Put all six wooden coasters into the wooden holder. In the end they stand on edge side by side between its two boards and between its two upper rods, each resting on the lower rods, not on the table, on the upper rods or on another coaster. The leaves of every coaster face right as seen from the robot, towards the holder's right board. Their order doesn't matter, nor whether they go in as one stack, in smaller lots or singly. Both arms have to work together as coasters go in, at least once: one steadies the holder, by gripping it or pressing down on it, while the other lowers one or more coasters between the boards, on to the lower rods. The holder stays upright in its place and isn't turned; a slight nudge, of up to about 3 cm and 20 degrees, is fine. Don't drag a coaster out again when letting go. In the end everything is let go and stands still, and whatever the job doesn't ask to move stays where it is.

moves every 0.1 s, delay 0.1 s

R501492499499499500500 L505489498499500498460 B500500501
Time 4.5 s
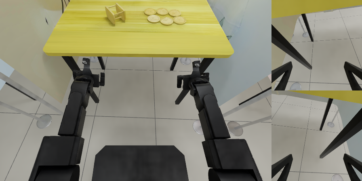C560 R569632351507555583599485502099e577607234 L440630354494553585599514499099e432607236

R506483498497500499500 L510477495498501496460
R507465498497499499500 L519454494500501491460
R510452497497498498500 L525443492499501489460
R514442499499498497500 L526435493500501488470
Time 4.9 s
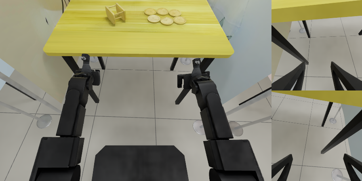C560 R567628348505562578599486505099e578606234 L445623350499560580600506497040e433607236

R514438501499498498500 L524432494501501488486
R514438501499498498500 L524431496502501488500
R514439500499498497500 L526434495501500488500
R515441500496497497500 L531438499499500486500
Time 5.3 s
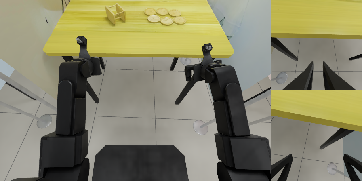C560 R569610345502569572598486512099e584604239 L455601346510565575599489496018e440607242

R516441502495497497500 L537441504498501484500
R520451507496498496500 L536454510499502485500e515490540
R518464508495497497500 L533468513499502486500e505489534
R516477505493498498500e531476522 L528482510497502491500
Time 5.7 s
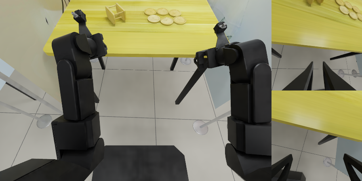C560 R572593345499577564597485520099e593598249 L468582348526565572594466497018e449604256

R518482508494498498500e554459520 L528489515496501490500
R518489508491496495500 L535493519495502488500e508488527
R519493507490497493500 L536496519494503488500e501487526
R515493509491498495500e541449520 L529500520495503493500
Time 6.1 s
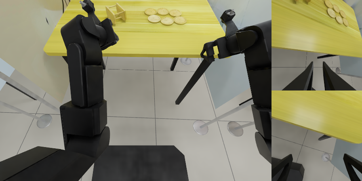C560 R576586347496583555595487527099e609584257 L481576353539563567586449498018e454600266

R515496508490497496500e534451518 L526503522494501491500
R520496509490498495500 L533504521493502489500e508488521
R520497510491499496500 L537502521494503488500e505486522
R517499510491498497500 L529504522495502492500
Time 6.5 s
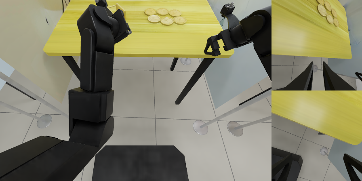C560 R579584349495590543593488535099e621567265 L493575361551560562577436500018e457596274

R519499509490498496500e515461514 L528506523493501491500
R517498507494501497500e513467509 L522505513494501493500e501490514
R519498507495501496500 L522502514495501493500e497489515
R516502506492498497500 L519505518496501494500
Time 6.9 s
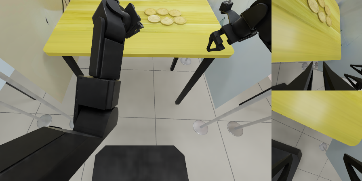C560 R582584352495594533591490541099e625555270 L504575368560557557567426503018e460591281

R517502510491499498500e504471515 L526506523494501491500
R515497509495501498500e506471510 L521505513495501493500e501490512
R521498508495501495500 L522503512495501493500e499488514
R518502507491499497500 L519505519496501494500
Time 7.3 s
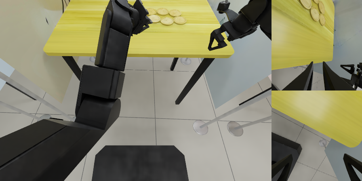C560 R584585354496597524588492546099e626547275 L514574375567552553558419506018e462586286

R517503510490499498500 L525506523494501491500
R515498509495501498500 L519506513495500494500
R514500508495501498500 L522505511495501493500e502487512
R511503507493499499500e496478512 L521503515495501491500e498484515
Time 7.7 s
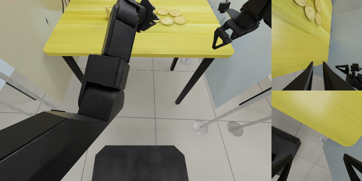C560 R588586356497599514587496550099e625540279 L522574381573546549548413510018e465581291

R512501509494500498500e495477514 L516506518495501496500
R511498509496500497500 L512506515496500496500
R506500506496500499500 L510508509496500496500
R503501505497501500500 L513505505496501496500e497490508
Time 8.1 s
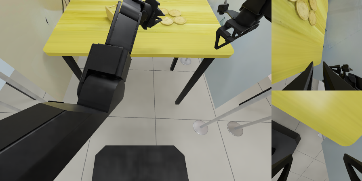C560 R591587358499600506585498552099e624534283 L528575387577543547542410513018e466576296

R504499505498501499500e497482508 L512502506497500496500e494489510
R504498505e497478508 L506503507499500501500
R510496504498500497500 L499506508498500499500
R509498503 L499508507
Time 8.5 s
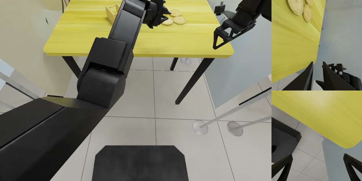C560 R591588359499600503584500554099e622530286 L535574388581539544536408515018e466572298

R508500503 L501506507498499499500
R504499503499501499500e496482506 L503503506498499498500e492491508
R502498503e495478508 L502502505498499497500e490491508
R509495503499500496500 L495506504500500504500
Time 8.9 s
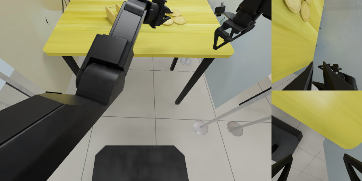C560 R591589359498600500584501554099e621527287 L538574390583535543530406518018e466570300

R506496503 L490508505
R505499502 L492506504
R501498502 L493504503
L494503503
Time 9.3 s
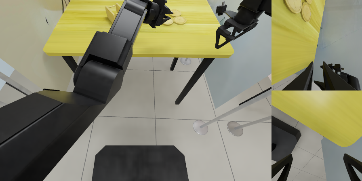C560 R593588360500600500584500554099e621524288 L537575390582537543532407518018e465569301

L494503503
R500498501 L495502502
R500498501 L496502501
L499501501
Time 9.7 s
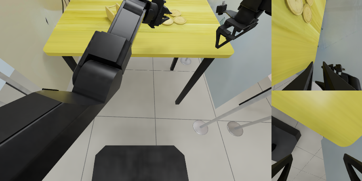C560 R593588360500600500584500554099e621524288 L536575391582537544533407518018e464568301

hold
B503501506
B507503511
B510505516
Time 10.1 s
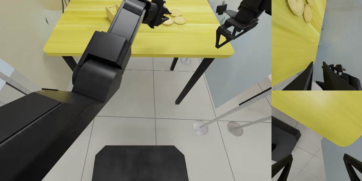C560 R593588360500600500584500554099e620523289 L535575391581538544533407518018e464568302

B513506519
B515507520
B515507520
B515507520
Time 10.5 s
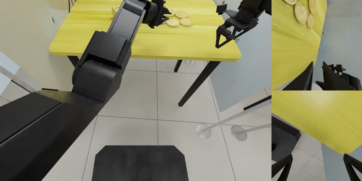C560 R596589359500600500585500553099e623525286 L539577390582538543533407518018e466570301

B515507520
B515507520
B515507520
B515507520
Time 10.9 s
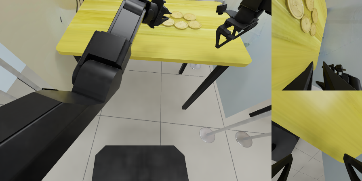C560 R595588359500600500584500554099e622524287 L537576390581538544533407518018e466569300

B515507520
B515507520
B515507520
B515507520
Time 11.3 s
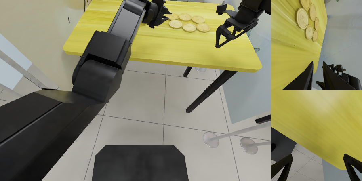C561 R597587359500600500584500555099e625523287 L539575389581538545533407518018e468568299

B515507520
B515507520
B515507520
B515507519
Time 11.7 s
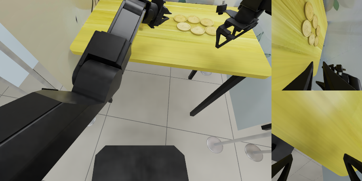C560 R593587360500600500584500554099e621522287 L535574390581538544533407518018e464567300

B515507519
B515507520
B515507520
B515507520
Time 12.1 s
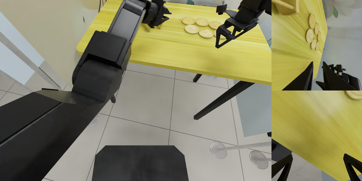C560 R594587360500600500584500554099e621522288 L536574391581538544533407518018e464567301

B515507520
B515507520
B515507520
B515507520
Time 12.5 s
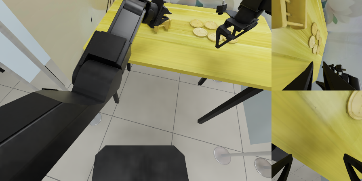C561 R596588357500600500584500554099e623524285 L539576388582538544533407518018e467569298

B515507519
B515507519
B515507519
B515507520
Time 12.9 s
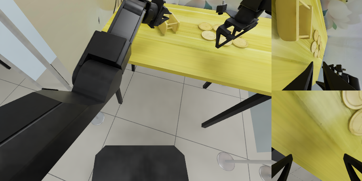C560 R594589359500600500584500554099e622525287 L536577389581538545533407518018e465570299

B515507520
B516503514
B517500509
B519497504
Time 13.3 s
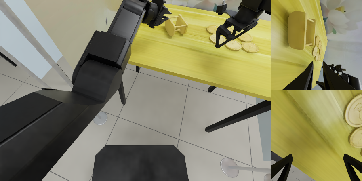C560 R593586360500600500584500554099e621522288 L535574391581538544533407518018e464567301

B520495502
B520494500
B520494500
B520494500
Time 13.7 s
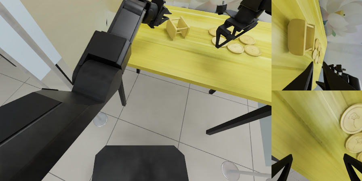C560 R597589360500600500584500554099e624524288 L539576391581538544533407518018e468569301

B520494500
B520494500
B520494500
B520494500
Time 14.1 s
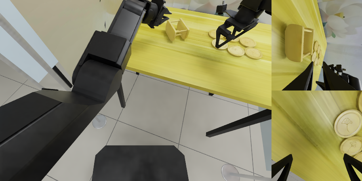C560 R594586360500600500584500554099e622522288 L536574391581538544533407518018e465566301

B520494500
B519494500
B519493500
B519493500
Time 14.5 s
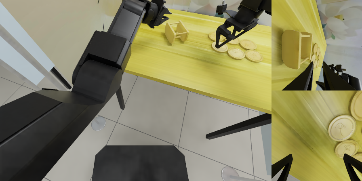C560 R595588360500600500584500554099e622524288 L537576390581538544533407518018e466569300

B520493500
B520493500
B520493500
B520493500
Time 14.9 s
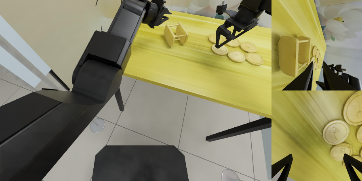C560 R591585358500600500585500553099e618521285 L534573389582538544533407518018e462566299

B519493500
B519493500
B519493500
B519493500
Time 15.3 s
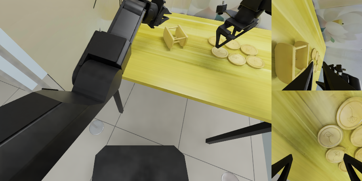C561 R602587358500600500584500554099e629523286 L544575389581538544533407518018e473568299

B520493500
B520492500
B520492500
B520492500
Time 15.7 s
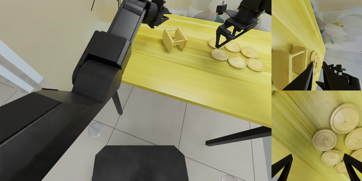C560 R597586362500600500584500554099e625522290 L539574392581538544533407518018e468567302

B519492500
B519493500
B519493500
B519493500
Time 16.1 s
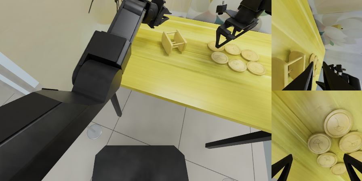C561 R597588358500600500584500553099e624524286 L539576389582538544533407518018e467569300

B519492500
B519492500
B520492500
B520492500
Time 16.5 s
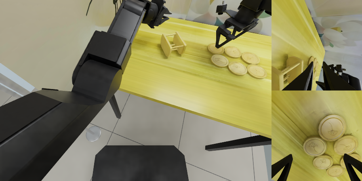C560 R598586360500600500585500553099e625522287 L541574391582538543533407518018e468567302

B520493500
B520493500
B519492500
B519492500
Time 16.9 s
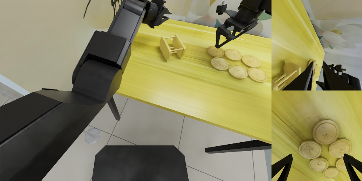C560 R594587361500600500583500555099e623523290 L536575391581538545533407519018e466568300

B519492500
B514494500
B510496500
B505497500
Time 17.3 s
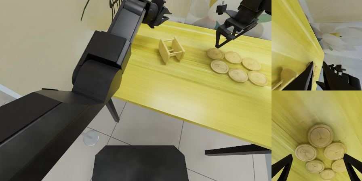C560 R590586356500600500584500554099e617522284 L533574387581538544533407518018e461567297

hold
hold
hold
R500509501
R501518502
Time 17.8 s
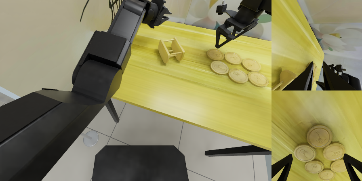C560 R590586356500600500584500554099e617522284 L532574387581538544533407518018e461567297

R503531502
R504543501498501499500e489509510
R503534499e490504509
R504520497497501499500
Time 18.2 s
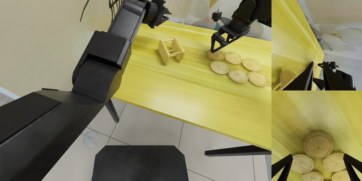C560 R590596357499600501584500554099e615524286 L532574387581538544533407518018e461567297

R501513500
R500511501
R498512499
R499510498e496497504
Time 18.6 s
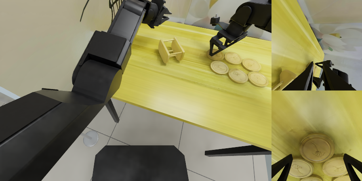C560 R591599358499600501585500553099e614524287 L532574387581538544533407518018e461567297

R500508498e496495504
R503505500
R500501504
R499510503
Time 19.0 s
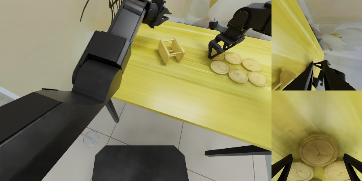C560 R591602357499600499584501553099e613524288 L532574387581538544533407518018e461567297

R499518501
R500516499499500499490
R501514496498500498490
R502508498499500498488
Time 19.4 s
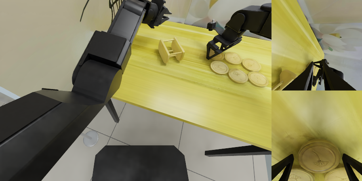C560 R590605358498600500585501553092e612525289 L532574387581538544533407518018e461567297

R501506499500500499493
R500506499
R501506498
R500505498
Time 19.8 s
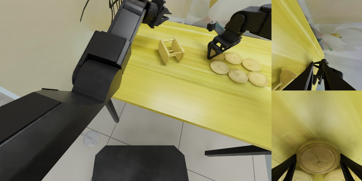C560 R590605358499600501584501553082e612525289 L532574387581538544533407518018e461567297

R500505498
R500505498499500499487
R500505498499500500487
R499505498499500500491
R500505497499500500491
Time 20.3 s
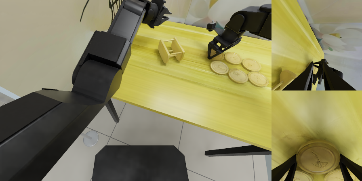C560 R591605358499600501585500553078e612525289 L532574387581538544533407518018e461567297

R499505497499500500491
R500500498
R500494497
R499487498
R500480500e504484498
R500475501e506481497
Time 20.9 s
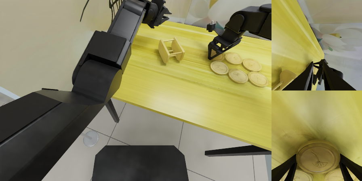C560 R590605357500600498584501553078e612525289 L532574387581538544533407518018e461567297

R507469501
R521478493
R532488485
R539492482
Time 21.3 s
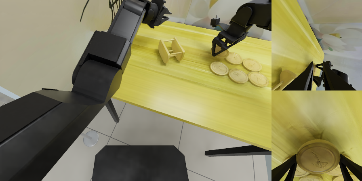C560 R593599355500600499584501554078e614521287 L532574387581538544533407518018e461567297

R526493489
R523494489
R527494486
R538494482
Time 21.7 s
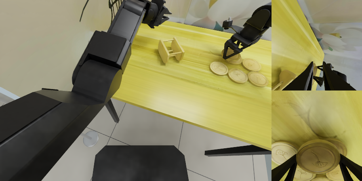C560 R603598350499600499584501555078e620519281 L532574387581538544533407518018e461567297

R530495487
R526495489
R526495489
R531495487
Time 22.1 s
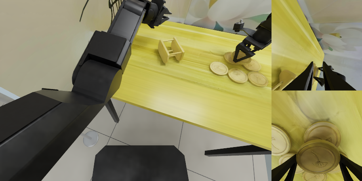C560 R612598346498600499583502556078e624518276 L532574387581538544533407518018e461567297

R533496487501504499490
R524496491
R519497492
R517498493
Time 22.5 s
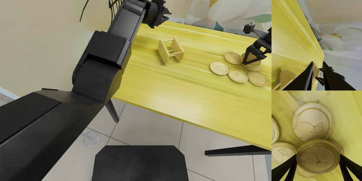C560 R619597342498600500584501555078e627517272 L532574387581538544533407518018e461567297

R518498493
R518498493e503494495
R517497493
R516493494
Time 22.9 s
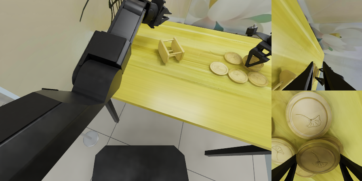C560 R623599339499600498583501555078e627517271 L532574387581538544533407518018e461567297

R514489499502502500490
R512490500
R510491501502502500490
R508491501
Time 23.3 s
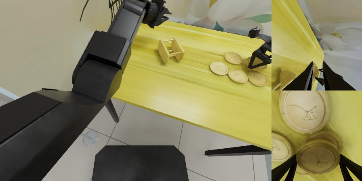C560 R625599338500600498583501555078e628517271 L532574387581538544533407518018e461567297

R507491501502502500490
R507491501502502500490
R507491501
R506494500
R502497500
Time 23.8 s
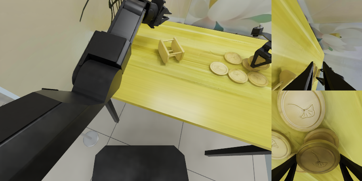C560 R627598338500600499584501554078e628516270 L532574387581538544533407518018e461567297

hold
hold
hold
hold
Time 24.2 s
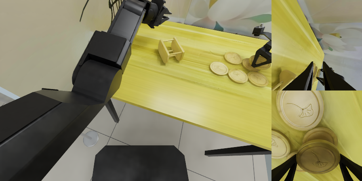C560 R627597338500600499584500554078e628516270 L532574387581538544533407518018e461567297

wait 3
R499504506
R499509511
R499515509
R494520507
R495519500
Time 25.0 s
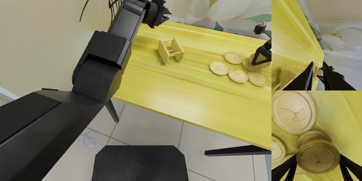C560 R628598341499600502585500552078e627516271 L532574387581538544533407518018e461567297

R498515498
R499510499
R498509499
R497509499
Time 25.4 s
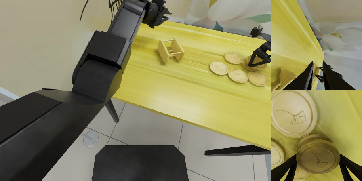C560 R628601341498600502585501552078e626518273 L532574387581538544533407518018e461567297

R496508499
R496508499
R496508499
R497507499499499500516
R500503500499500500516
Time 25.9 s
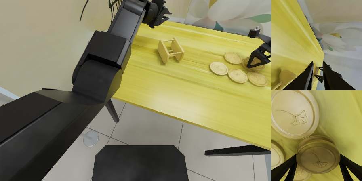C560 R627602341499600501585501553080e626518273 L532574387581538544533407518018e461567297

R501501499499500499512
hold
R498501500
R498500500
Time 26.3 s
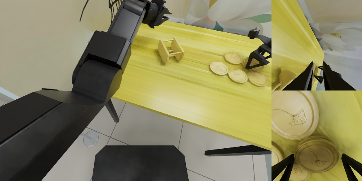C560 R628603341499600500585501553092e625519274 L532574387581538544533407518018e461567297

R499509499
R500517498
R500516497
R503507498
R502508497499501500490
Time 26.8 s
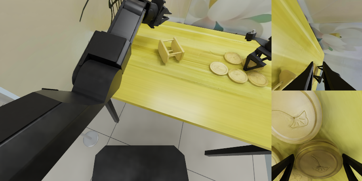C560 R627605341499600500584501554092e625520275 L532574387581538544533407518018e461567297

R502508498500501500490
R501507497499500500494
R500507495
R501508496
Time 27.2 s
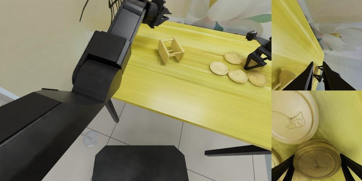C560 R627605342499600502585500553083e625520275 L532574387581538544533407518018e461567297

R501507496
R501507496498500499486
R500507496498500499487
R500507496499500500491
R500506495499500500491
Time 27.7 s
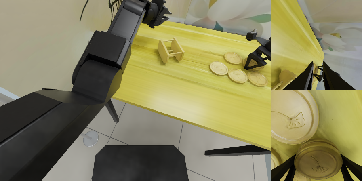C560 R627605342499600501585500553078e625520275 L532574387581538544533407518018e461567297

R500506495498500500491
R501501495
R501496496
R501489496
R501481498
R498478501
R502477501503501501490
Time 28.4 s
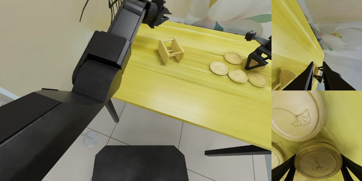C560 R626603341500600498584501555078e625519274 L532574387581538544533407518018e461567297

R503483485502498501490
R500486471502494501490
R500489474502495501490e519495468
R498492478501495501490e515498473
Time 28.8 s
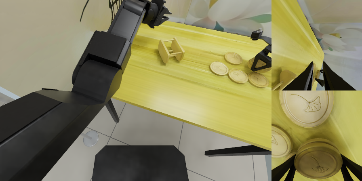C560 R627599334500600498581501558078e630516267 L532574387581538544533407518018e461567297

R495494482502495502490
R497497478501496502490
R502495480501497501490
R501495485
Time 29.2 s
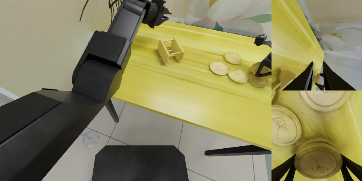C560 R626598327500600499578501563078e634515260 L532574387581538544533407518018e461567297

R499496489501498501490
R499497490501498500490
R501497490501498500490
R501496490
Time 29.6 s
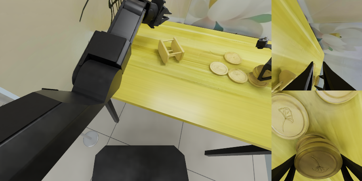C560 R625598323500600499575501566078e635515256 L532574387581538544533407518018e461567297

R503496490501499501490
R503497491
R503497493
R502497496
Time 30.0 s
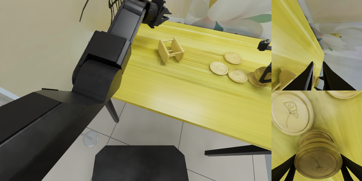C560 R625598320499600499574501567078e636514254 L532574387581538544533407518018e461567297

R502497497
R503497498
R503497498
R503497498
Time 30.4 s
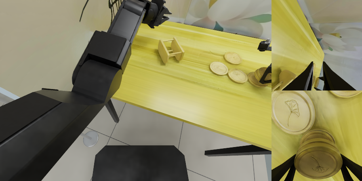C560 R625598320499600499574501567078e636514253 L532574387581538544533407518018e461567297

R501498500
hold
hold
hold
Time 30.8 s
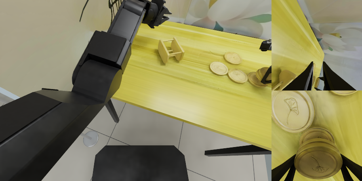C560 R626597319499600499574501567078e637514253 L532574387581538544533407518018e461567297

hold
R495504503
R491508506
R491512505
R492514504
R494512503
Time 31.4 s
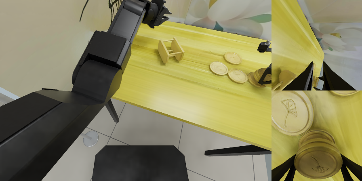C560 R625600320499600500575501566078e636515253 L532574387581538544533407518018e461567297

R498509502
R499506502
R499504502
R500503502
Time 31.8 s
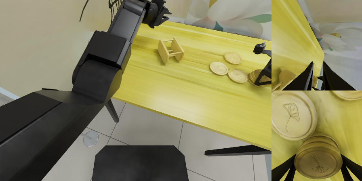C560 R624602320498600500574501567078e636515254 L532574387581538544533407518018e461567297

R500503502
R500503502
R500503502
R500502502499500499521
R500502500499500499521
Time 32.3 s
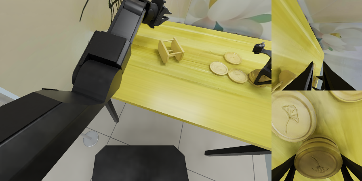C560 R623602321498600500574501567081e636516255 L532574387581538544533407518018e461567297

R500501500500500500516
hold
hold
hold
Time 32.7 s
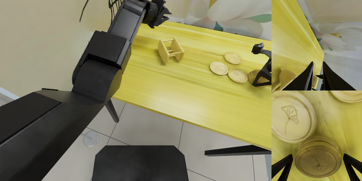C560 R623603321499600500574501567098e636516256 L532574387581538544533407518018e461567297

hold
R501504500
R501508499
R500511498
R499512498
R499508499499500500491
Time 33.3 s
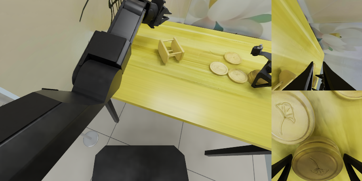C560 R624605321499600500574501567098e635516256 L532574387581538544533407518018e461567297

R499505500500500500491
R498505499499499500487
R498504498499499500492
R498504498
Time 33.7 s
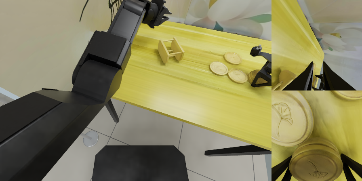C560 R624605321499600501574500567084e635517256 L532574387581538544533407518018e461567297

R498504497
R498504497
R498504497
R498504497499500500487
R498504497499500500487
R498504497499500500491
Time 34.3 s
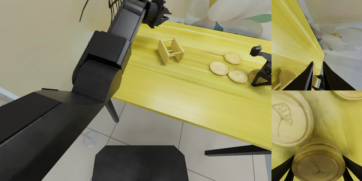C560 R624605321499600501574500567079e635517257 L532574387581538544533407518018e461567297

R498504497499500500491
R498504497499500500491
R498500497
R498496497
R498488498
R499481499
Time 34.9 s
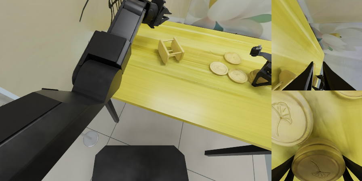C560 R625605321500600500574500567078e635517256 L532574387581538544533407518018e461567297

R493477503
R493474504503499502490
R483481504502495502490
R475486507503493502490
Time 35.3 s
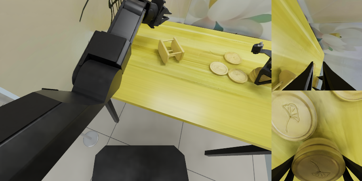C560 R623601320501600498573501568078e635515256 L532574387581538544533407518018e461567297

R470489508503492502490
R473489509502492502490
R477490510503493502490
R480490510503495502490e499503503
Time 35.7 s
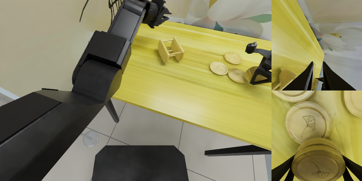C560 R616600321501600497568502573078e635515257 L532574387581538544533407518018e461567297

R484490507502496501490
R483494507502496502490
R484497503501495501490
R486496503501496501490
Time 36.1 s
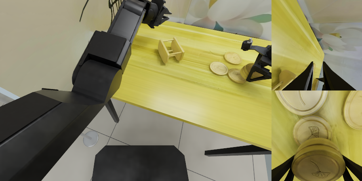C560 R612598323500600499565501576078e634516258 L532574387581538544533407518018e461567297

R486495503501496502490
R486495504502496502490
R488495503502497501490
R491495503
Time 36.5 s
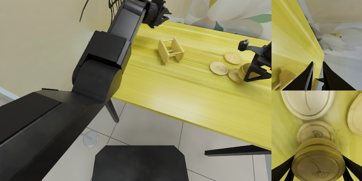C560 R610598323500600498563501578078e634516259 L532574387581538544533407518018e461567297

R492495503
R493495503
R494495503
R494495503
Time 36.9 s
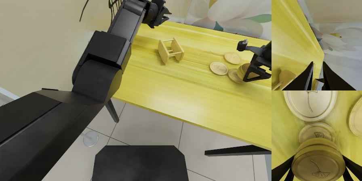C560 R609598323500600499562501578078e634516259 L532574387581538544533407518018e461567297

R495496502
R497497501
R498498501
hold
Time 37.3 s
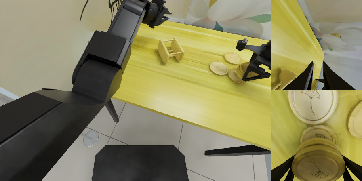C560 R608597323499600500561501579078e634516260 L532574387581538544533407518018e461567297

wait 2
R494504505
R488508510
R490512509
R497516503
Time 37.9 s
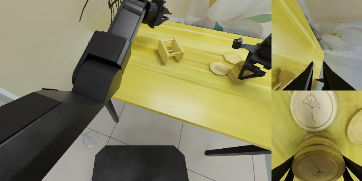C560 R603598326499600500560500580078e633517262 L532574387581538544533407518018e461567297

R507514499499503499490
R509510498498503499490
R507506499
R506505499
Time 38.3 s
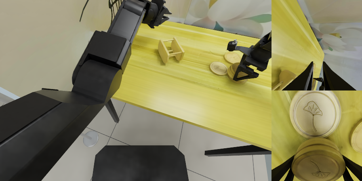C560 R603601327499600500560500580078e632519264 L532574387581538544533407518018e461567297

R505505498
R505505498
R505505498
R504503499
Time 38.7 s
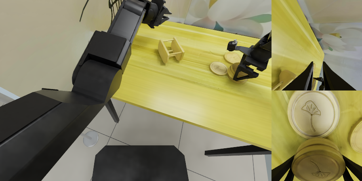C560 R603602327499600500561500579078e632519264 L532574387581538544533407518018e461567297

R502502499500501500521
R501502499500500500521
R501502498499500500515
R501502498
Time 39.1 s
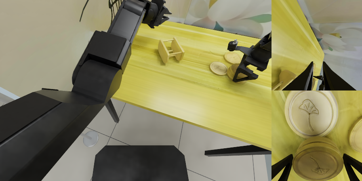C560 R604602327499600500561500579097e632519264 L532574387581538544533407518018e461567297

hold
hold
hold
R502504498
R504508497
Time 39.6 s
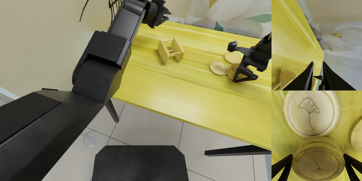C560 R604603327499600500561501579097e632519264 L532574387581538544533407518018e461567297

R504510497
R504509499
R502505501500500499492
R502504501500500499492
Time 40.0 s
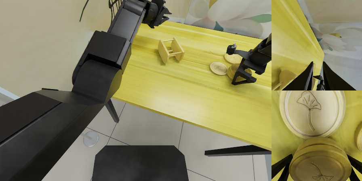C560 R604605326499600500562501579096e632520264 L532574387581538544533407518018e461567297

R501503500500500500488
R500503498500499500492
R500503498
R500503498
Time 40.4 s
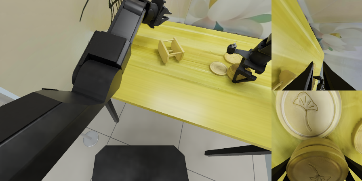C560 R605605327499600501562500579083e631520264 L532574387581538544533407518018e461567297

R500503498
R500503498
R500503498499500499487
R500503498499500499487
R499503498499499500491
R499503498499499500491
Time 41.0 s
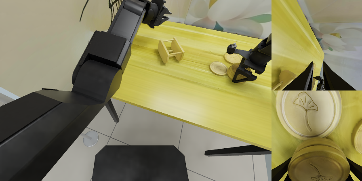C560 R605605327499600501562500579079e631520264 L532574387581538544533407518018e461567297

R500503498499500499491
R500499498
R499495498
R499488498
R500481500
R499475504502499502490
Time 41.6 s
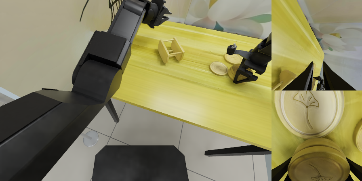C560 R605605325501600498562501579079e631520264 L532574387581538544533407518018e461567297

R499470510503498502490
R507476523503494501490
R512483535503490501490
R516488541504493499490
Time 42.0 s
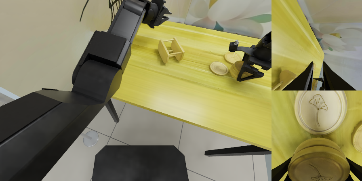C560 R605600327499600496552504585079e630518266 L533574387581538544533407518018e461567297

R511487541504494500490
R512488535503494500490
R514487534504496500490
R511486529504497501490
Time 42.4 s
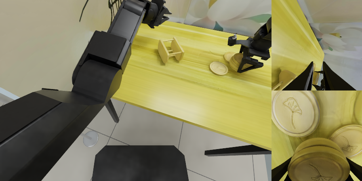C560 R609601338500600496540504592079e624519276 L532574387581538544533407518018e461567297

R508486525504499501490
R506485523504499500490
R504485520504498501490e493500508
R502485520505499502490e494499507
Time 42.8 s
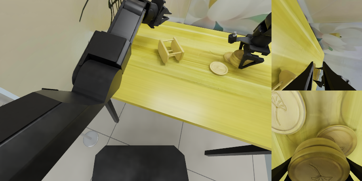C560 R612601344501600496534504594079e619520282 L532574387581538544533407518018e461567297

R501488518504500502490
R503491513502499500490
R502490515503499501490
R502488514503499501490
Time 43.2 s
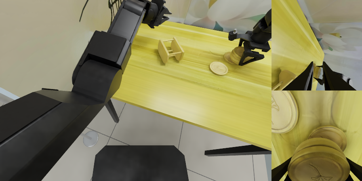C560 R613600347501600497531503595079e616520285 L532574387581538544533407518018e461567297

R500486513504501502490
R499486511504501501490
R500486510504501501490
R499486509504501502490
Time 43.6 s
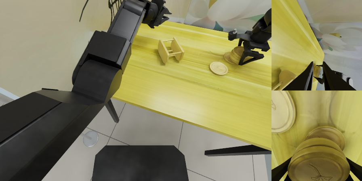C560 R613601348501600496530503595079e615521286 L532574387581538544533407518018e461567297

R500486509503501501490
R500489507
R500495504
R498499501
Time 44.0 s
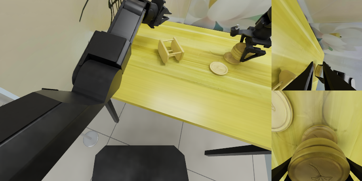C560 R613598350500600499530501595079e615519286 L532574387581538544533407518018e461567297

R499499501
R498499501
hold
hold
hold
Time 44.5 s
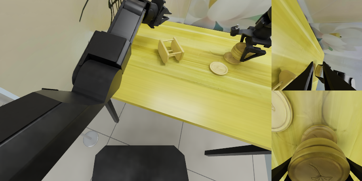C560 R613597350500600499531501595079e615519286 L532574387581538544533407518018e461567297

hold
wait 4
R499504502
R497508503
R498513502
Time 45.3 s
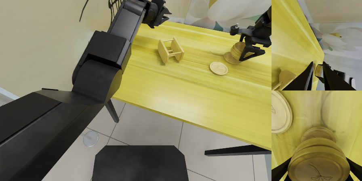C560 R612597351499600500531500595079e614519287 L532574387581538544533407518018e461567297

R500517499
R503517496
R504515494
R504509496
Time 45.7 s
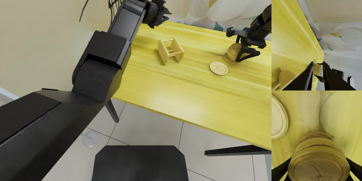C560 R611600352499600500530500595079e613521288 L532574387581538544533407518018e461567297

R503507496
R503507496
R502506496
R502507496
R502507496
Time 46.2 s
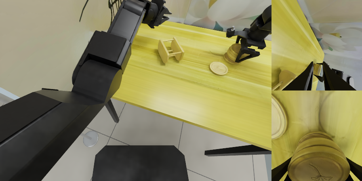C560 R611601352499600500530500595079e613521288 L532574387581538544533407518018e461567297

R502505496499500499521
R501502498500500500521
R500501499500500500515
R501501498
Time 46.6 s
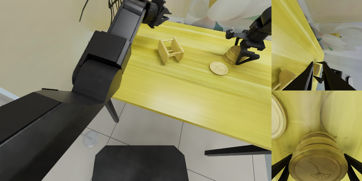C560 R612602352499600500531501595097e613522288 L532574387581538544533407518018e461567297

hold
R501501499
hold
R495510501
R491518502
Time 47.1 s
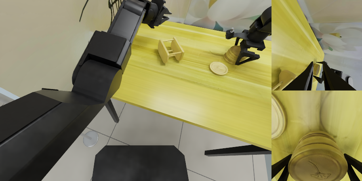C560 R612603352500600500531500595097e612522288 L532574387581538544533407518018e461567297

R490516501499499500491
R493507502500499500491
R495506501499499500487
R495505501500499500493e495498505
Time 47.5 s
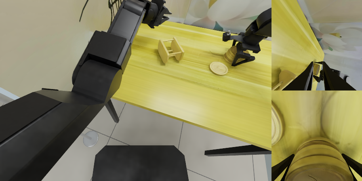C560 R610605352499600500531500595089e612524289 L532574387581538544533407518018e461567297

R496505500
R498505500
R498505500
R498504500
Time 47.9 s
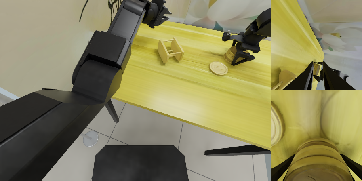C560 R610605352498600500531500595083e611523289 L532574387581538544533407518018e461567297

R498505500499500499486
R498505500499500498486
R498504500499499498491
R496505500500499499491
R498504500499499499491
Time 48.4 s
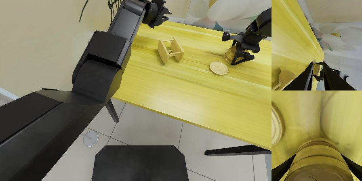C560 R610605352499600500531500595079e611523290 L532574387581538544533407518018e461567297

R498499500
R497494500
R496487501
R498481502
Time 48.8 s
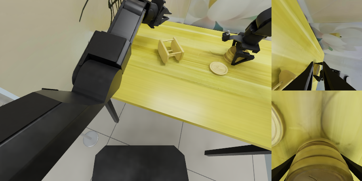C560 R610605352499600499532501595079e611522290 L532574387581538544533407518018e461567297

R498476503
R499476503
R493483490
R483489480
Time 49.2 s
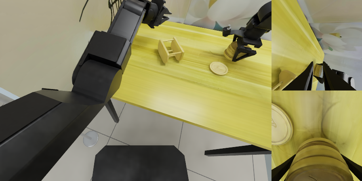C560 R607599352499600499531501595079e613520288 L532574387581538544533407518018e461567297

R482493478501497500490
R479496480500496500490
R479497482
R481499482
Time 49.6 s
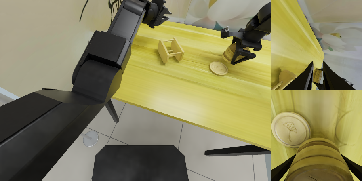C560 R600597345500600500532500595079e620518281 L532574387581538544533407518018e461567297

R486499485
R491499487
R493500489
R495500490
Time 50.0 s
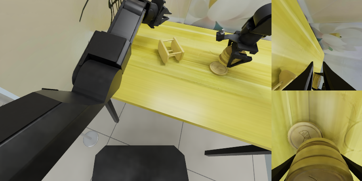C560 R594596341500600500530500595079e622518279 L532574387581538544533407518018e461567297

R496500491
R496501491
R496501491
R496501491
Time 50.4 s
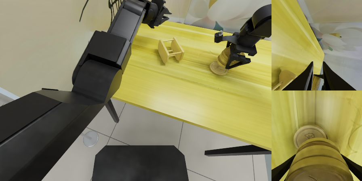C560 R592596339500600500530500595079e623518277 L532574387581538544533407518018e461567297

R498500493
R500500496
R502500497
R503500497
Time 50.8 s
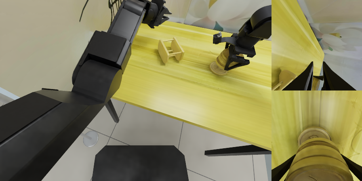C560 R591596337499600500529500596079e623518277 L532574387581538544533407518018e461567297

R503500497
R503500497
R502500498
hold
hold
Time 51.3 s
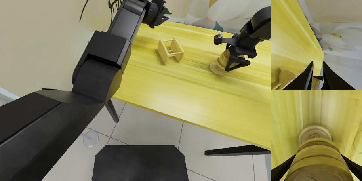C560 R591597336500600500530500595079e624518276 L532574387581538544533407518018e461567297

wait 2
R494504500
R488508499
R488512499
R491516498
R495513500
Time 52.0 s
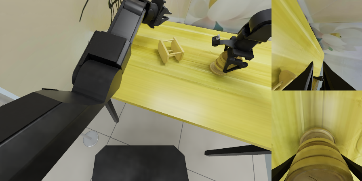C560 R590599336499600500532500595079e624519276 L532574387581538544533407518018e461567297

R494509502
R495504504
R496503504
R497503503
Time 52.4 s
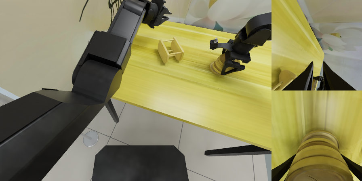C560 R590601335499600499531501595079e623520277 L532574387581538544533407518018e461567297

R496503503
R496503503
R497503503
R497501502500499500521
R500501502500500500521
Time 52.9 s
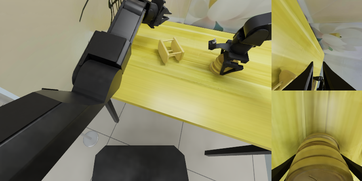C560 R588602335499600499530501595081e623520277 L532574387581538544533407518018e461567297

R501500502501501500515
hold
hold
hold
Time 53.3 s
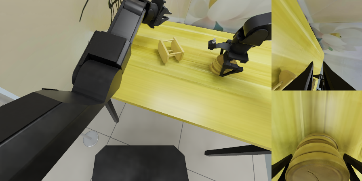C560 R589602336500600500530500595097e623520278 L532574387581538544533407518018e461567297

hold
R498505500
R498509500
R497510500
R498509501
R501505502500501500491
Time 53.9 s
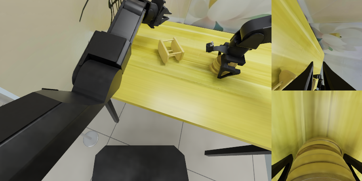C560 R588605335499600500530500595097e622522278 L532574387581538544533407518018e461567297

R502503501499501500491
R501502501499500500488
R500502501500501500493
R500502500
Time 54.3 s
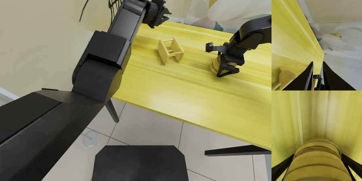C560 R588605336499600500530500595086e622522278 L532574387581538544533407518018e461567297

R500502499
R500502499
hold
R500502499500500500487
R500502499500500500487
R501502499499500499491
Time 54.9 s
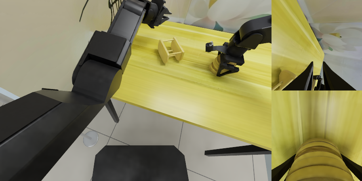C560 R588605336499600500530500595079e622522279 L532574387581538544533407518018e461567297

R500502499499500499491
R500502499500500500491
R500498499
R501493499
R500486499
R501479500
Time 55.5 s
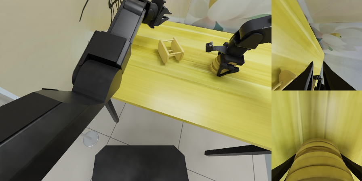C560 R588605336500600499531501595079e622522279 L532574387581538544533407518018e461567297

R493478499
R488477499
R479484492
R471489487
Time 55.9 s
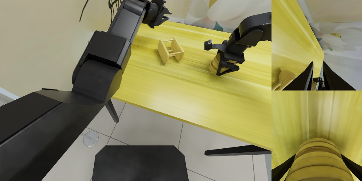C560 R584602335500600499531501595079e622521278 L532574387581538544533407518018e461567297

R470492485
R469494483
R467496482500499501490
R466497481
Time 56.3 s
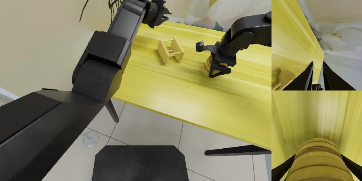C560 R574600330501600501533499594079e622521278 L532574387581538544533407518018e461567297

R464497481500497502490
R461496481
R462496482499497502490
R465496483499497502490
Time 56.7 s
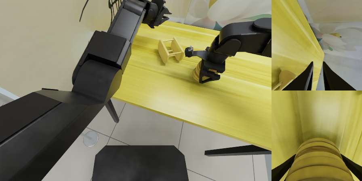C560 R562601324500600500534500594079e620523280 L532574387581538544533407518018e461567297

R470496486
R474496486e491495511
R478495489e491492511
R484493493
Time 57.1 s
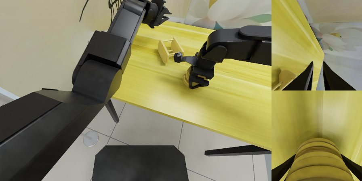C560 R553603318500600498534502594079e617525283 L532574387581538544533407518018e461567297

R485489498
R488490498
R488491498
R489492498e493487508
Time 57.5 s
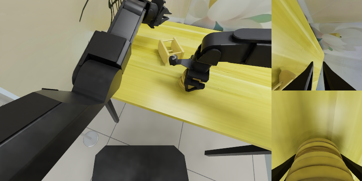C560 R549603316500600498533502594078e615525286 L532574387581538544533407518018e461567297

R489492497e492485509
R491490497
R491491498
R493492500
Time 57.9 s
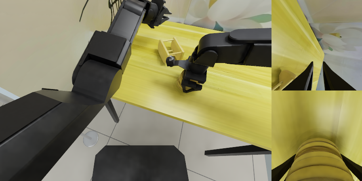C560 R546603315500600499533501594078e613523288 L532574387581538544533407518018e461567297

R496492501
R497492501
R497492501
R497492501
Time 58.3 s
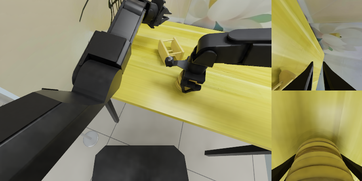C560 R545603314500600499533501594078e613523288 L532574387581538544533407518018e461567297

R498493502
R499496501
hold
hold
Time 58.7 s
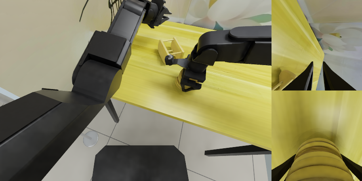C560 R545601315499600500532501595078e612522288 L532574387581538544533407518018e461567297

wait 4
B497501500
B492503500
B487504500
B483506500
B481507500
B481507500
B481507500
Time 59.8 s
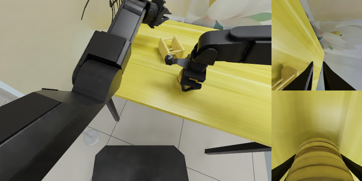C561 R550602316499600500532501595078e618523290 L538575388581538544533407518018e467568298

B481507500
B481507500
B481507500
B481508499
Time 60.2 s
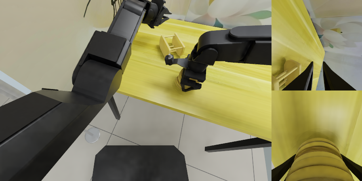C561 R548604315499600500532501595078e616524289 L535576387581538544533407518018e464569297

B481508500
B481508500
B481508500
B481508500
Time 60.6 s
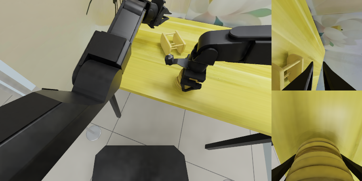C560 R548602319499600500531501595078e616523293 L535575391581538544533407518018e464568300

B481508500
B481508500
B481508500
B481508499
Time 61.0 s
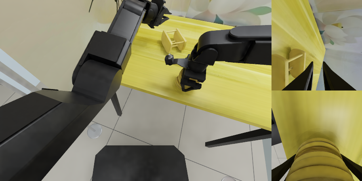C560 R549602316499600500531501595078e617523291 L535575388581538545533407519018e465567298

B481507500
B481507500
B481507500
B482508500
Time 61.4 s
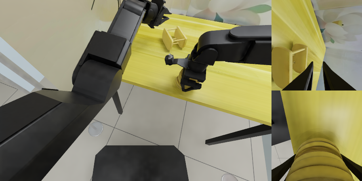C561 R546605316499600500533501594078e614526289 L534578388582538543533407518018e462571299

B481508500
B481508500
B481508500
B486506500
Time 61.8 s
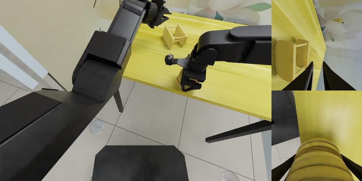C560 R549600317499600500533501594078e617520290 L538572389582538543533407518018e465565300

B491504500
B495503500
hold
hold
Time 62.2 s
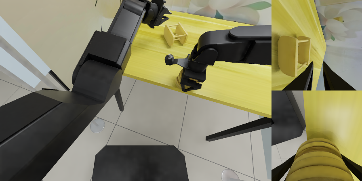C560 R546600316499600500532501595078e613521289 L534573388582538544533407518018e462566299

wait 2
R500503499
R499506498500501499490
R499510495
R497514493
R497514493e494502506 Le490497503
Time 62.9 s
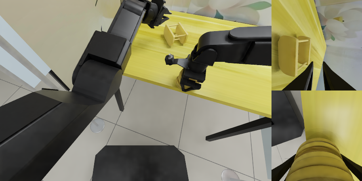C560 R546601316500600500534500594078e613521290 L534573388582538544533407518018e461565299

R497511495e493499506 Le488496504
R499505499500499499521 L494503502502500503500
R499501501501499499521 L494499503
R499501501501499499516 L498500501
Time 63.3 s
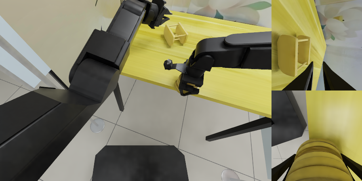C560 R546604314500600499534501594090e612521290 L534573388582538543533407518018e460565300

R498501500
R498501500
R498501500
hold
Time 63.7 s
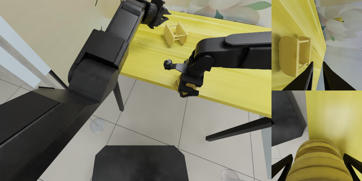C560 R546604314500600499534501594098e612521291 L533573388582538544533407518018e459565300

R504497498
R509492497
R522487494
R534486491
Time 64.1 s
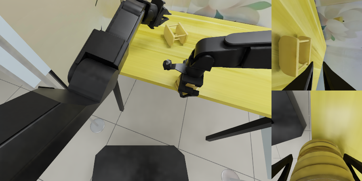C560 R545603313500600500531500595098e613520290 L534573388582538544533407518018e459564300

R531490492499503500500 Le492495504
R526492492504500500500 Le491494504
R525491491510498501500 L497502501501500503500
R521492489513497501500
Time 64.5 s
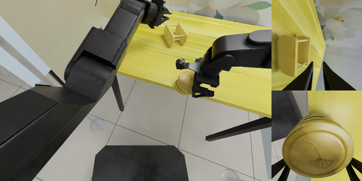C560 R555599311500600505530495595098e621517282 L533573388582537544533407518018e457563301

R513496491515496501500
R502500491515494502500 L502501499
R502503488514494502500 Le493495503
R504506486513495502500 L501501499e491494504
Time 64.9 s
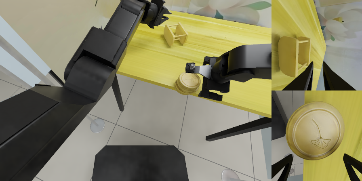C560 R559595312496595531522470593098e627516274 L534573388582537544532407518018e457563301

R504505488513495502500 L496502501
R504505488513495501500 L498498501
R505505489514496501500 L501498500
R504506488513496502500 L502498499
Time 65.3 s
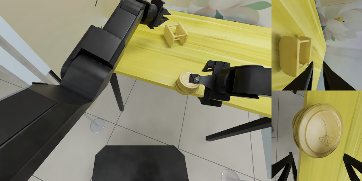C560 R558595311490584554514447584098e630519268 L533573388582538544533407518018e455562301

R505506488513496501500
R505506489513496501500 Le493494504
R505508489512495501500 Le493493504
R504508490513495500500 L497501501501500503500
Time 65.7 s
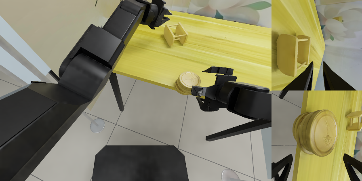C560 R557594310481567572509428569098e632524264 L534573388582537544532407519018e454561302

R505509491513496500500e504519487 L500500500
R503511491513496500500e502521489 L502499499
R506511496514498499500 L502499499
R503509500515497498500 L502500499
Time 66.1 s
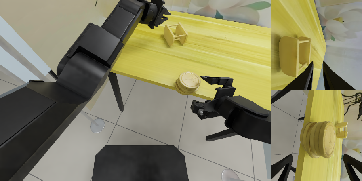C560 R553594306471548583505414551098e633532261 L533573388581538544533407518018e453561302

R499512498515495498500
R493514497514494499500 L500506496e493500500
R493516496513494498500 L500513493e492505497
R494515497513495498500 L497523489501501502500
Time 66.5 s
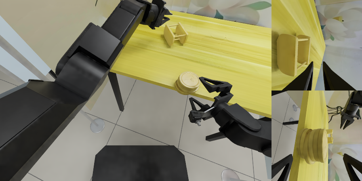C560 R549593305462525589503404528098e631539262 L534573387582537544532407518018e452561302

R496515498512496498500 L499528486
R498513499509497498500e495517496 L500530486
R499511503507498498488e496514496 L500524489
R499506506508499499488 L500516493
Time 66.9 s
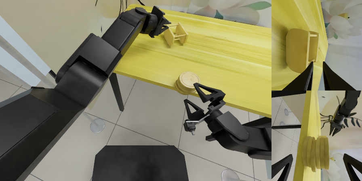C560 R545596303455511589501401512096e628546263 L535581383582537543532407518018e451565299

R497506507507499499493 L500514494
R499507505505499498500 L499516494
R501507504505499498500 L499516494
R502506507503500499500 L499513497e495501499
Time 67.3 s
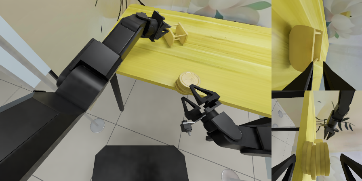C560 R543596304451502587500400503086e626549263 L535584381582536543532407517018e451568298

R502507509 L500511498e496498501
R502504511 L499512499
R504503511 L498508501
R504502509 L497508501
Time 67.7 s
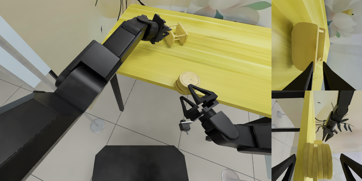C560 R542597305450502587501400502086e625550264 L536586380582536543533407516018e450568298

R505501508502502499500 L497508501
R505501507502502499500 L498508501
R504501507 L498508501
R504501506 L498508501
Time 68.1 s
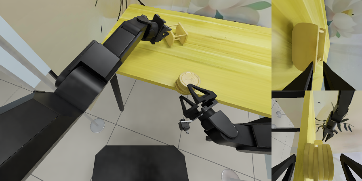C560 R542597306451501587500400502086e625550264 L536587380582537544533407516018e450568298

R503501504 L499505500
R502501502 L500502500
hold
hold
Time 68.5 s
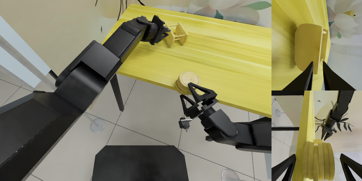C560 R543598307451501587500400501086e625550264 L535588381582537544533407517018e450568298

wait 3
R502500500 L502500500
R503499501 L504500500
R503499501500501500493 L505500501
R504500500499501499493 L506499501
R503500500499500499488 L508497500
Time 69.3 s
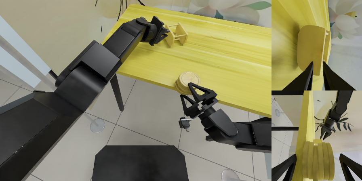C560 R543597307451500587500400500081e625550264 L535589381581538544534408518018e450568298

R503499500500500500492 L511496499
R502498500500500500488 L510496499
R503499500500501499492 L508497499e501493504
R502498500500500500477 L507498499e500493504
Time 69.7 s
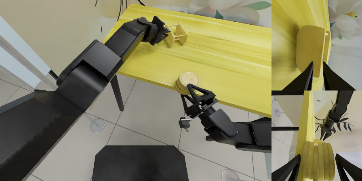C560 R543598308451501587500400501065e625550264 L536589381582538544533407519018e451567299

R500498499500500500481 L502500500
R501500500500501500490
R501499499500500500490 L500501501
R501492500500500500491 L500502501
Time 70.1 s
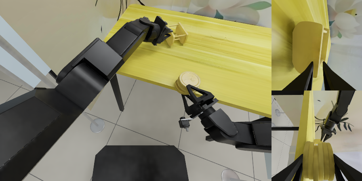C560 R543598308451501587500400501054e625550264 L538589381582537543533407518018e451565299

R501483500 L500502501
R500471506496502503490 L501502500
R498464511491504506490 L501503500
R496465515489505509490 L501504500e498496503
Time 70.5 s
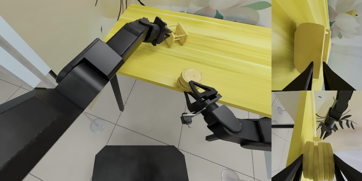C560 R545593310455506589499400507054e627546264 L538590381582537544533407518018e451565300

R495472518487506511490 L500505500e498496503
R495477521488507510490 L498505501
R495476523489507510490 L495505503
R493477523488506510490 L496506502
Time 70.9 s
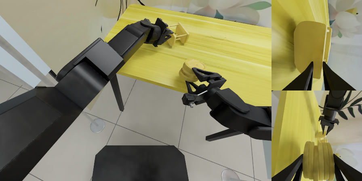C560 R546586319465522591513405528054e628538266 L539590381583536543532407517018e452565300

R493477523488506510490 L496506501
R490476524489506510490e497492508 L497506501
R488477524489506510490e496494509 L497507501
R489477524488506511490 L497507500
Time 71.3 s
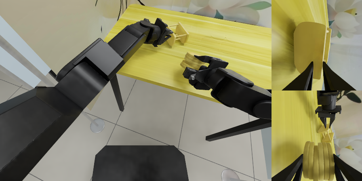C560 R547582328474539588528416546054e628533269 L539590381583535543531406516018e452565300

R490477525489506510490 L497507500
R492476527490507509490 L497506500
R493480528488507509490 L498506500
R497481531488508508490 L497506500
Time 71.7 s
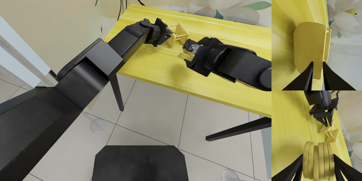C560 R545577336476555580545433560054e626529273 L539590381583535543531406516018e452564300

R498480533489509508490 L498506500
R497481533489509508490 L498505500
R497483533489510507490 L498504500e497497502
R499483536489512507490 L498504500e497497502
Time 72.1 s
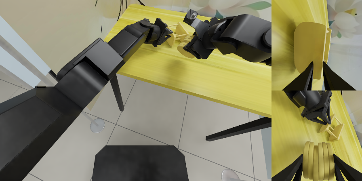C560 R545573345479570569559453565054e623525278 L539590381583536544532407516018e452564300

R498484536489512507490 L497505499
R499486537490513505490e480503521 L496505500
R499487538490514505490e478504523 L496504500
R497491537490516506490 L496504500
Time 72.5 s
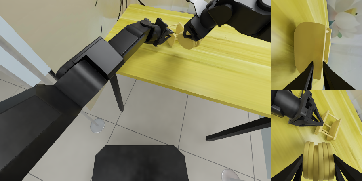C560 R546569357485580558573469561054e617523285 L539590381582536544532407516018e452563301

R499492537490517503490 L496505500
R498491537491517502490 L496505500
R498491536493517501490 L497504500
R497494524496511501490 L497505500
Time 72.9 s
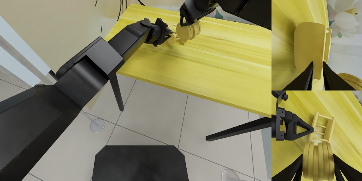C560 R547567369496588547586480546054e607523294 L539590382583536544532407516018e452563301

R497497520497509500490 L497505500
R499499518496509499490 L497505500
R496498518497508499490e478485514 L497505500
R496498514498507500490e481484512 L497504500
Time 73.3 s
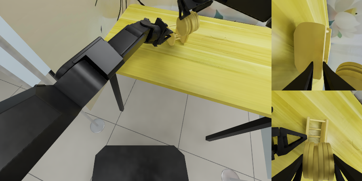C560 R547567376502591542592482535054e600521300 L539590382583536544532407515018e451563301

R499498511499505498490 L497505500
R498501509498505499490 L497504500
R496502508498504498490 L497504500
R495501509498504499490 L497505500
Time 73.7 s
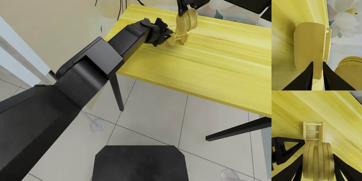C560 R547566380506591540594481528054e595517303 L539590382583536544532407515018e451563301

R496499510498504499490e483486508 L497504500
R497499508498504499490e485485507 L497504500
R499496507501502497490 L497504500
R497499503 L497504500
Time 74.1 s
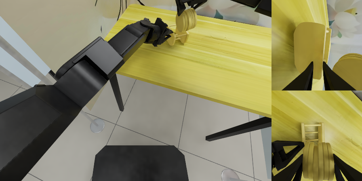C560 R547567383509592537595481523054e591514305 L539590382583536544532407515018e451563301

R496501501 L497504500
R496501501 L497504500
R496501501 L498504500
R497501501 L498504500
R498501500 L497504500
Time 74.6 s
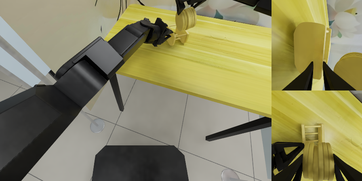C560 R547566383509592537595481523054e590513305 L539590382583536544532407515018e451563301

L497504500
L497504500
L497504500
R499501502 L498504500
R499503504 L498504499
R499504506 L497504500
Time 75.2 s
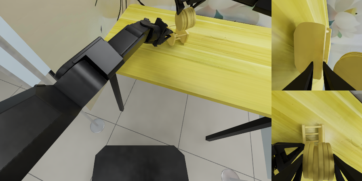C560 R546566384510592537596481523054e589513306 L539590382583536544532407515018e451563301

R500505506 L497504500
R500505505499499500490e494494502 L497505499
R500506505e494494502 L497504500
R502502506 L497505499
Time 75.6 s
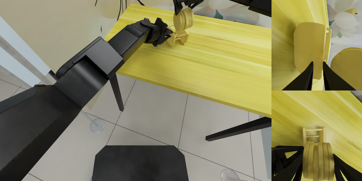C560 R546569386509593537595481524054e587513306 L539590382583536544532407515018e451563301

R500498507 L498504500
R499498507 L497504500
R499499508501499500490 L497505500
R499500507 L497504500
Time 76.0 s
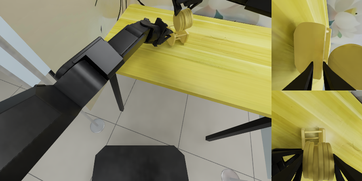C560 R546570388510592537595480524054e585513307 L539590382583536544532407515018e451563301

R499501506 L497504500
R499502506 L497504500
R499503506499499501490 L497504500
R500506504 L497504500
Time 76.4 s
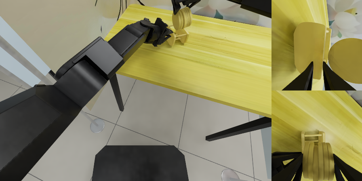C560 R545570391509592538595480525054e583513308 L539590382583536544532407515018e451563301

R501508504e495499502 L497504500
R500508502e495499502 L498504500
R501508501 L497505499
R500505501 L497504500
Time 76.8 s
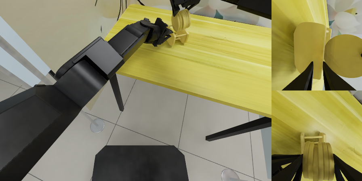C560 R545573392509592537595481525054e581513309 L539590382583536544532407515018e451563301

R500507500 L498504500
R498509499 L497504500
R496511499 L498504500
R496510498 L497504500
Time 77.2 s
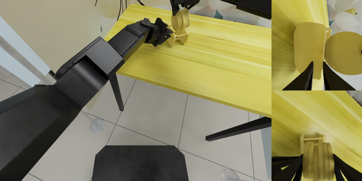C560 R545573393509592538595481525054e580513309 L539590382583536544532407515018e451563301

R496509497499500502490 L498504500
R495508496498500504490 L497504500
R498510496497499507490 L497504500
R502512497496500509490 L497505499
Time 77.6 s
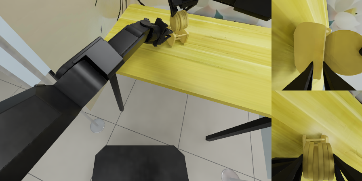C560 R543574393506592538595483526054e580514309 L539590382583536544532407515018e451563301

R507512498496501508490 L498504499
R506509498497501508490 L499505499
R507508499497501509490 L499504499
R506507499498500508490 L499504499
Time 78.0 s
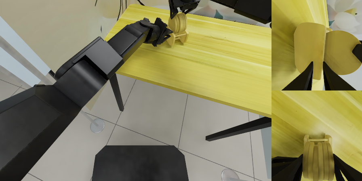C560 R543577393497594535596493527054e581516309 L539590382583536544532407515018e451563301

R505509499498501505490 L499504499
R504510498498501503490 L499504499
R504509498 L499505499
R504509499 L499504499
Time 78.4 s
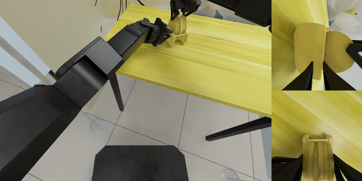C560 R544580393493594533596497527054e582518309 L539590382583536544532407515018e451563301

R503508499 L499504499
R503510499 L499504499
R505513499 L499504499
R506516498 L499504499
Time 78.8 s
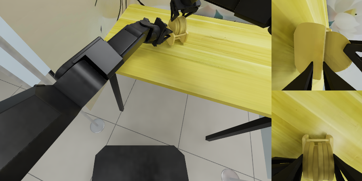C560 R545580393493594533596498527054e582518309 L539590382582536544532407515018e451563301

R506517498 L500504498
R506520497499502501514 L500504498
R506523496 L500504498
R505522494497501501496 L500504498
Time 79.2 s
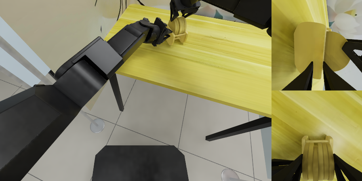C560 R545582394491593535596499527061e582519309 L538591382582536545533407515018e451563301

R504513497498500500489 L500504498
R504510499499501500493 L500504498
R503511498 L500504498
R502514497 L500504498
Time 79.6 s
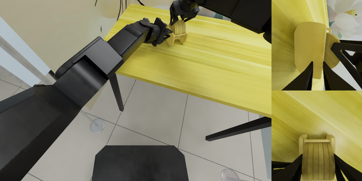C560 R545585393491594534596499527056e582521308 L538591382582536544533407515018e451563301

R502517497 L500504498
R502519496 L500504498
R500500500500500500500 L500504498
R500500500 L501504498
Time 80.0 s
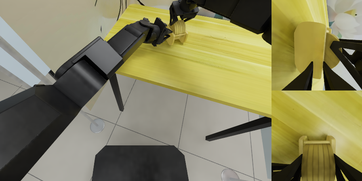C560 R545586394491593535596499527056e581522309 L538591382582536544533407515018e451563301

L500504498
R500502500 L500504498
R500502499 L499503498
R500502499 L497503498
R500502499500500500510 L497503498
R500501500500500500510 L496502498
R500495500500500500506 L496502499
R500489500 L497502499
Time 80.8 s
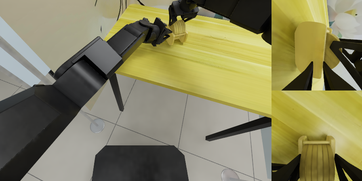C560 R545586394491593535596499526064e581521309 L538591382582536544533407516018e451563301

R500476497 L496499498
R501462496 L494495498
R498467497502498501500 L496495498
R505466495 L495485500
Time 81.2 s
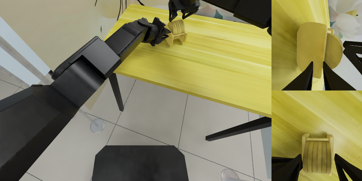C560 R544578393492594534596498527064e582518308 L536590382582538544534407517018e449563301

R507462490 L494474500501499498500
R504459491 L493468503502498498500
R502460494503499502500 L498462503504499496500
R499480495e510495495 L509462501505501495500
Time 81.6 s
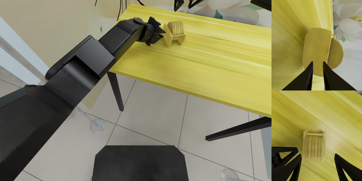C560 R546566391493594535596497526064e587512307 L530591382578543545536410523018e445563301

R500494496 L512466500506502495500
R502498498 L510473501505501496500
R503502497 L510474501505501496500
R503502497 L510473501505502496500
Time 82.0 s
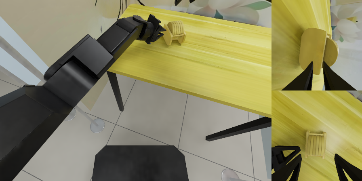C560 R545561390492593536596498527064e588510306 L530588382578542546536409522018e444563300

R503502498 L510473501504502496500
R502501499 L508480500503501497500
L507485500503501498500
L505492499
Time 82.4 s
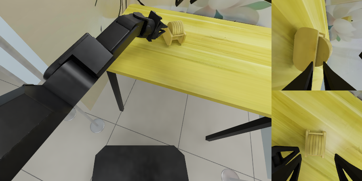C560 R545562390491593535596499527064e589511305 L531584382580539547534408519018e444563301

L503497500
L502498500
hold
hold
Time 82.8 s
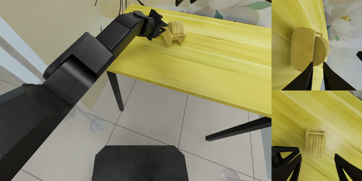C560 R546562390491593535596499527064e589511305 L532583383580538547533408518018e444562301

hold
hold
hold
hold
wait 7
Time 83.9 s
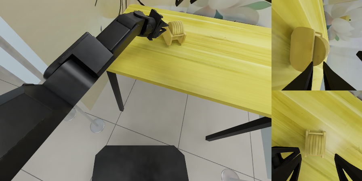C560 R546562390491593535596499527064e589511305 L532583382580538547533407518018e444562301

done
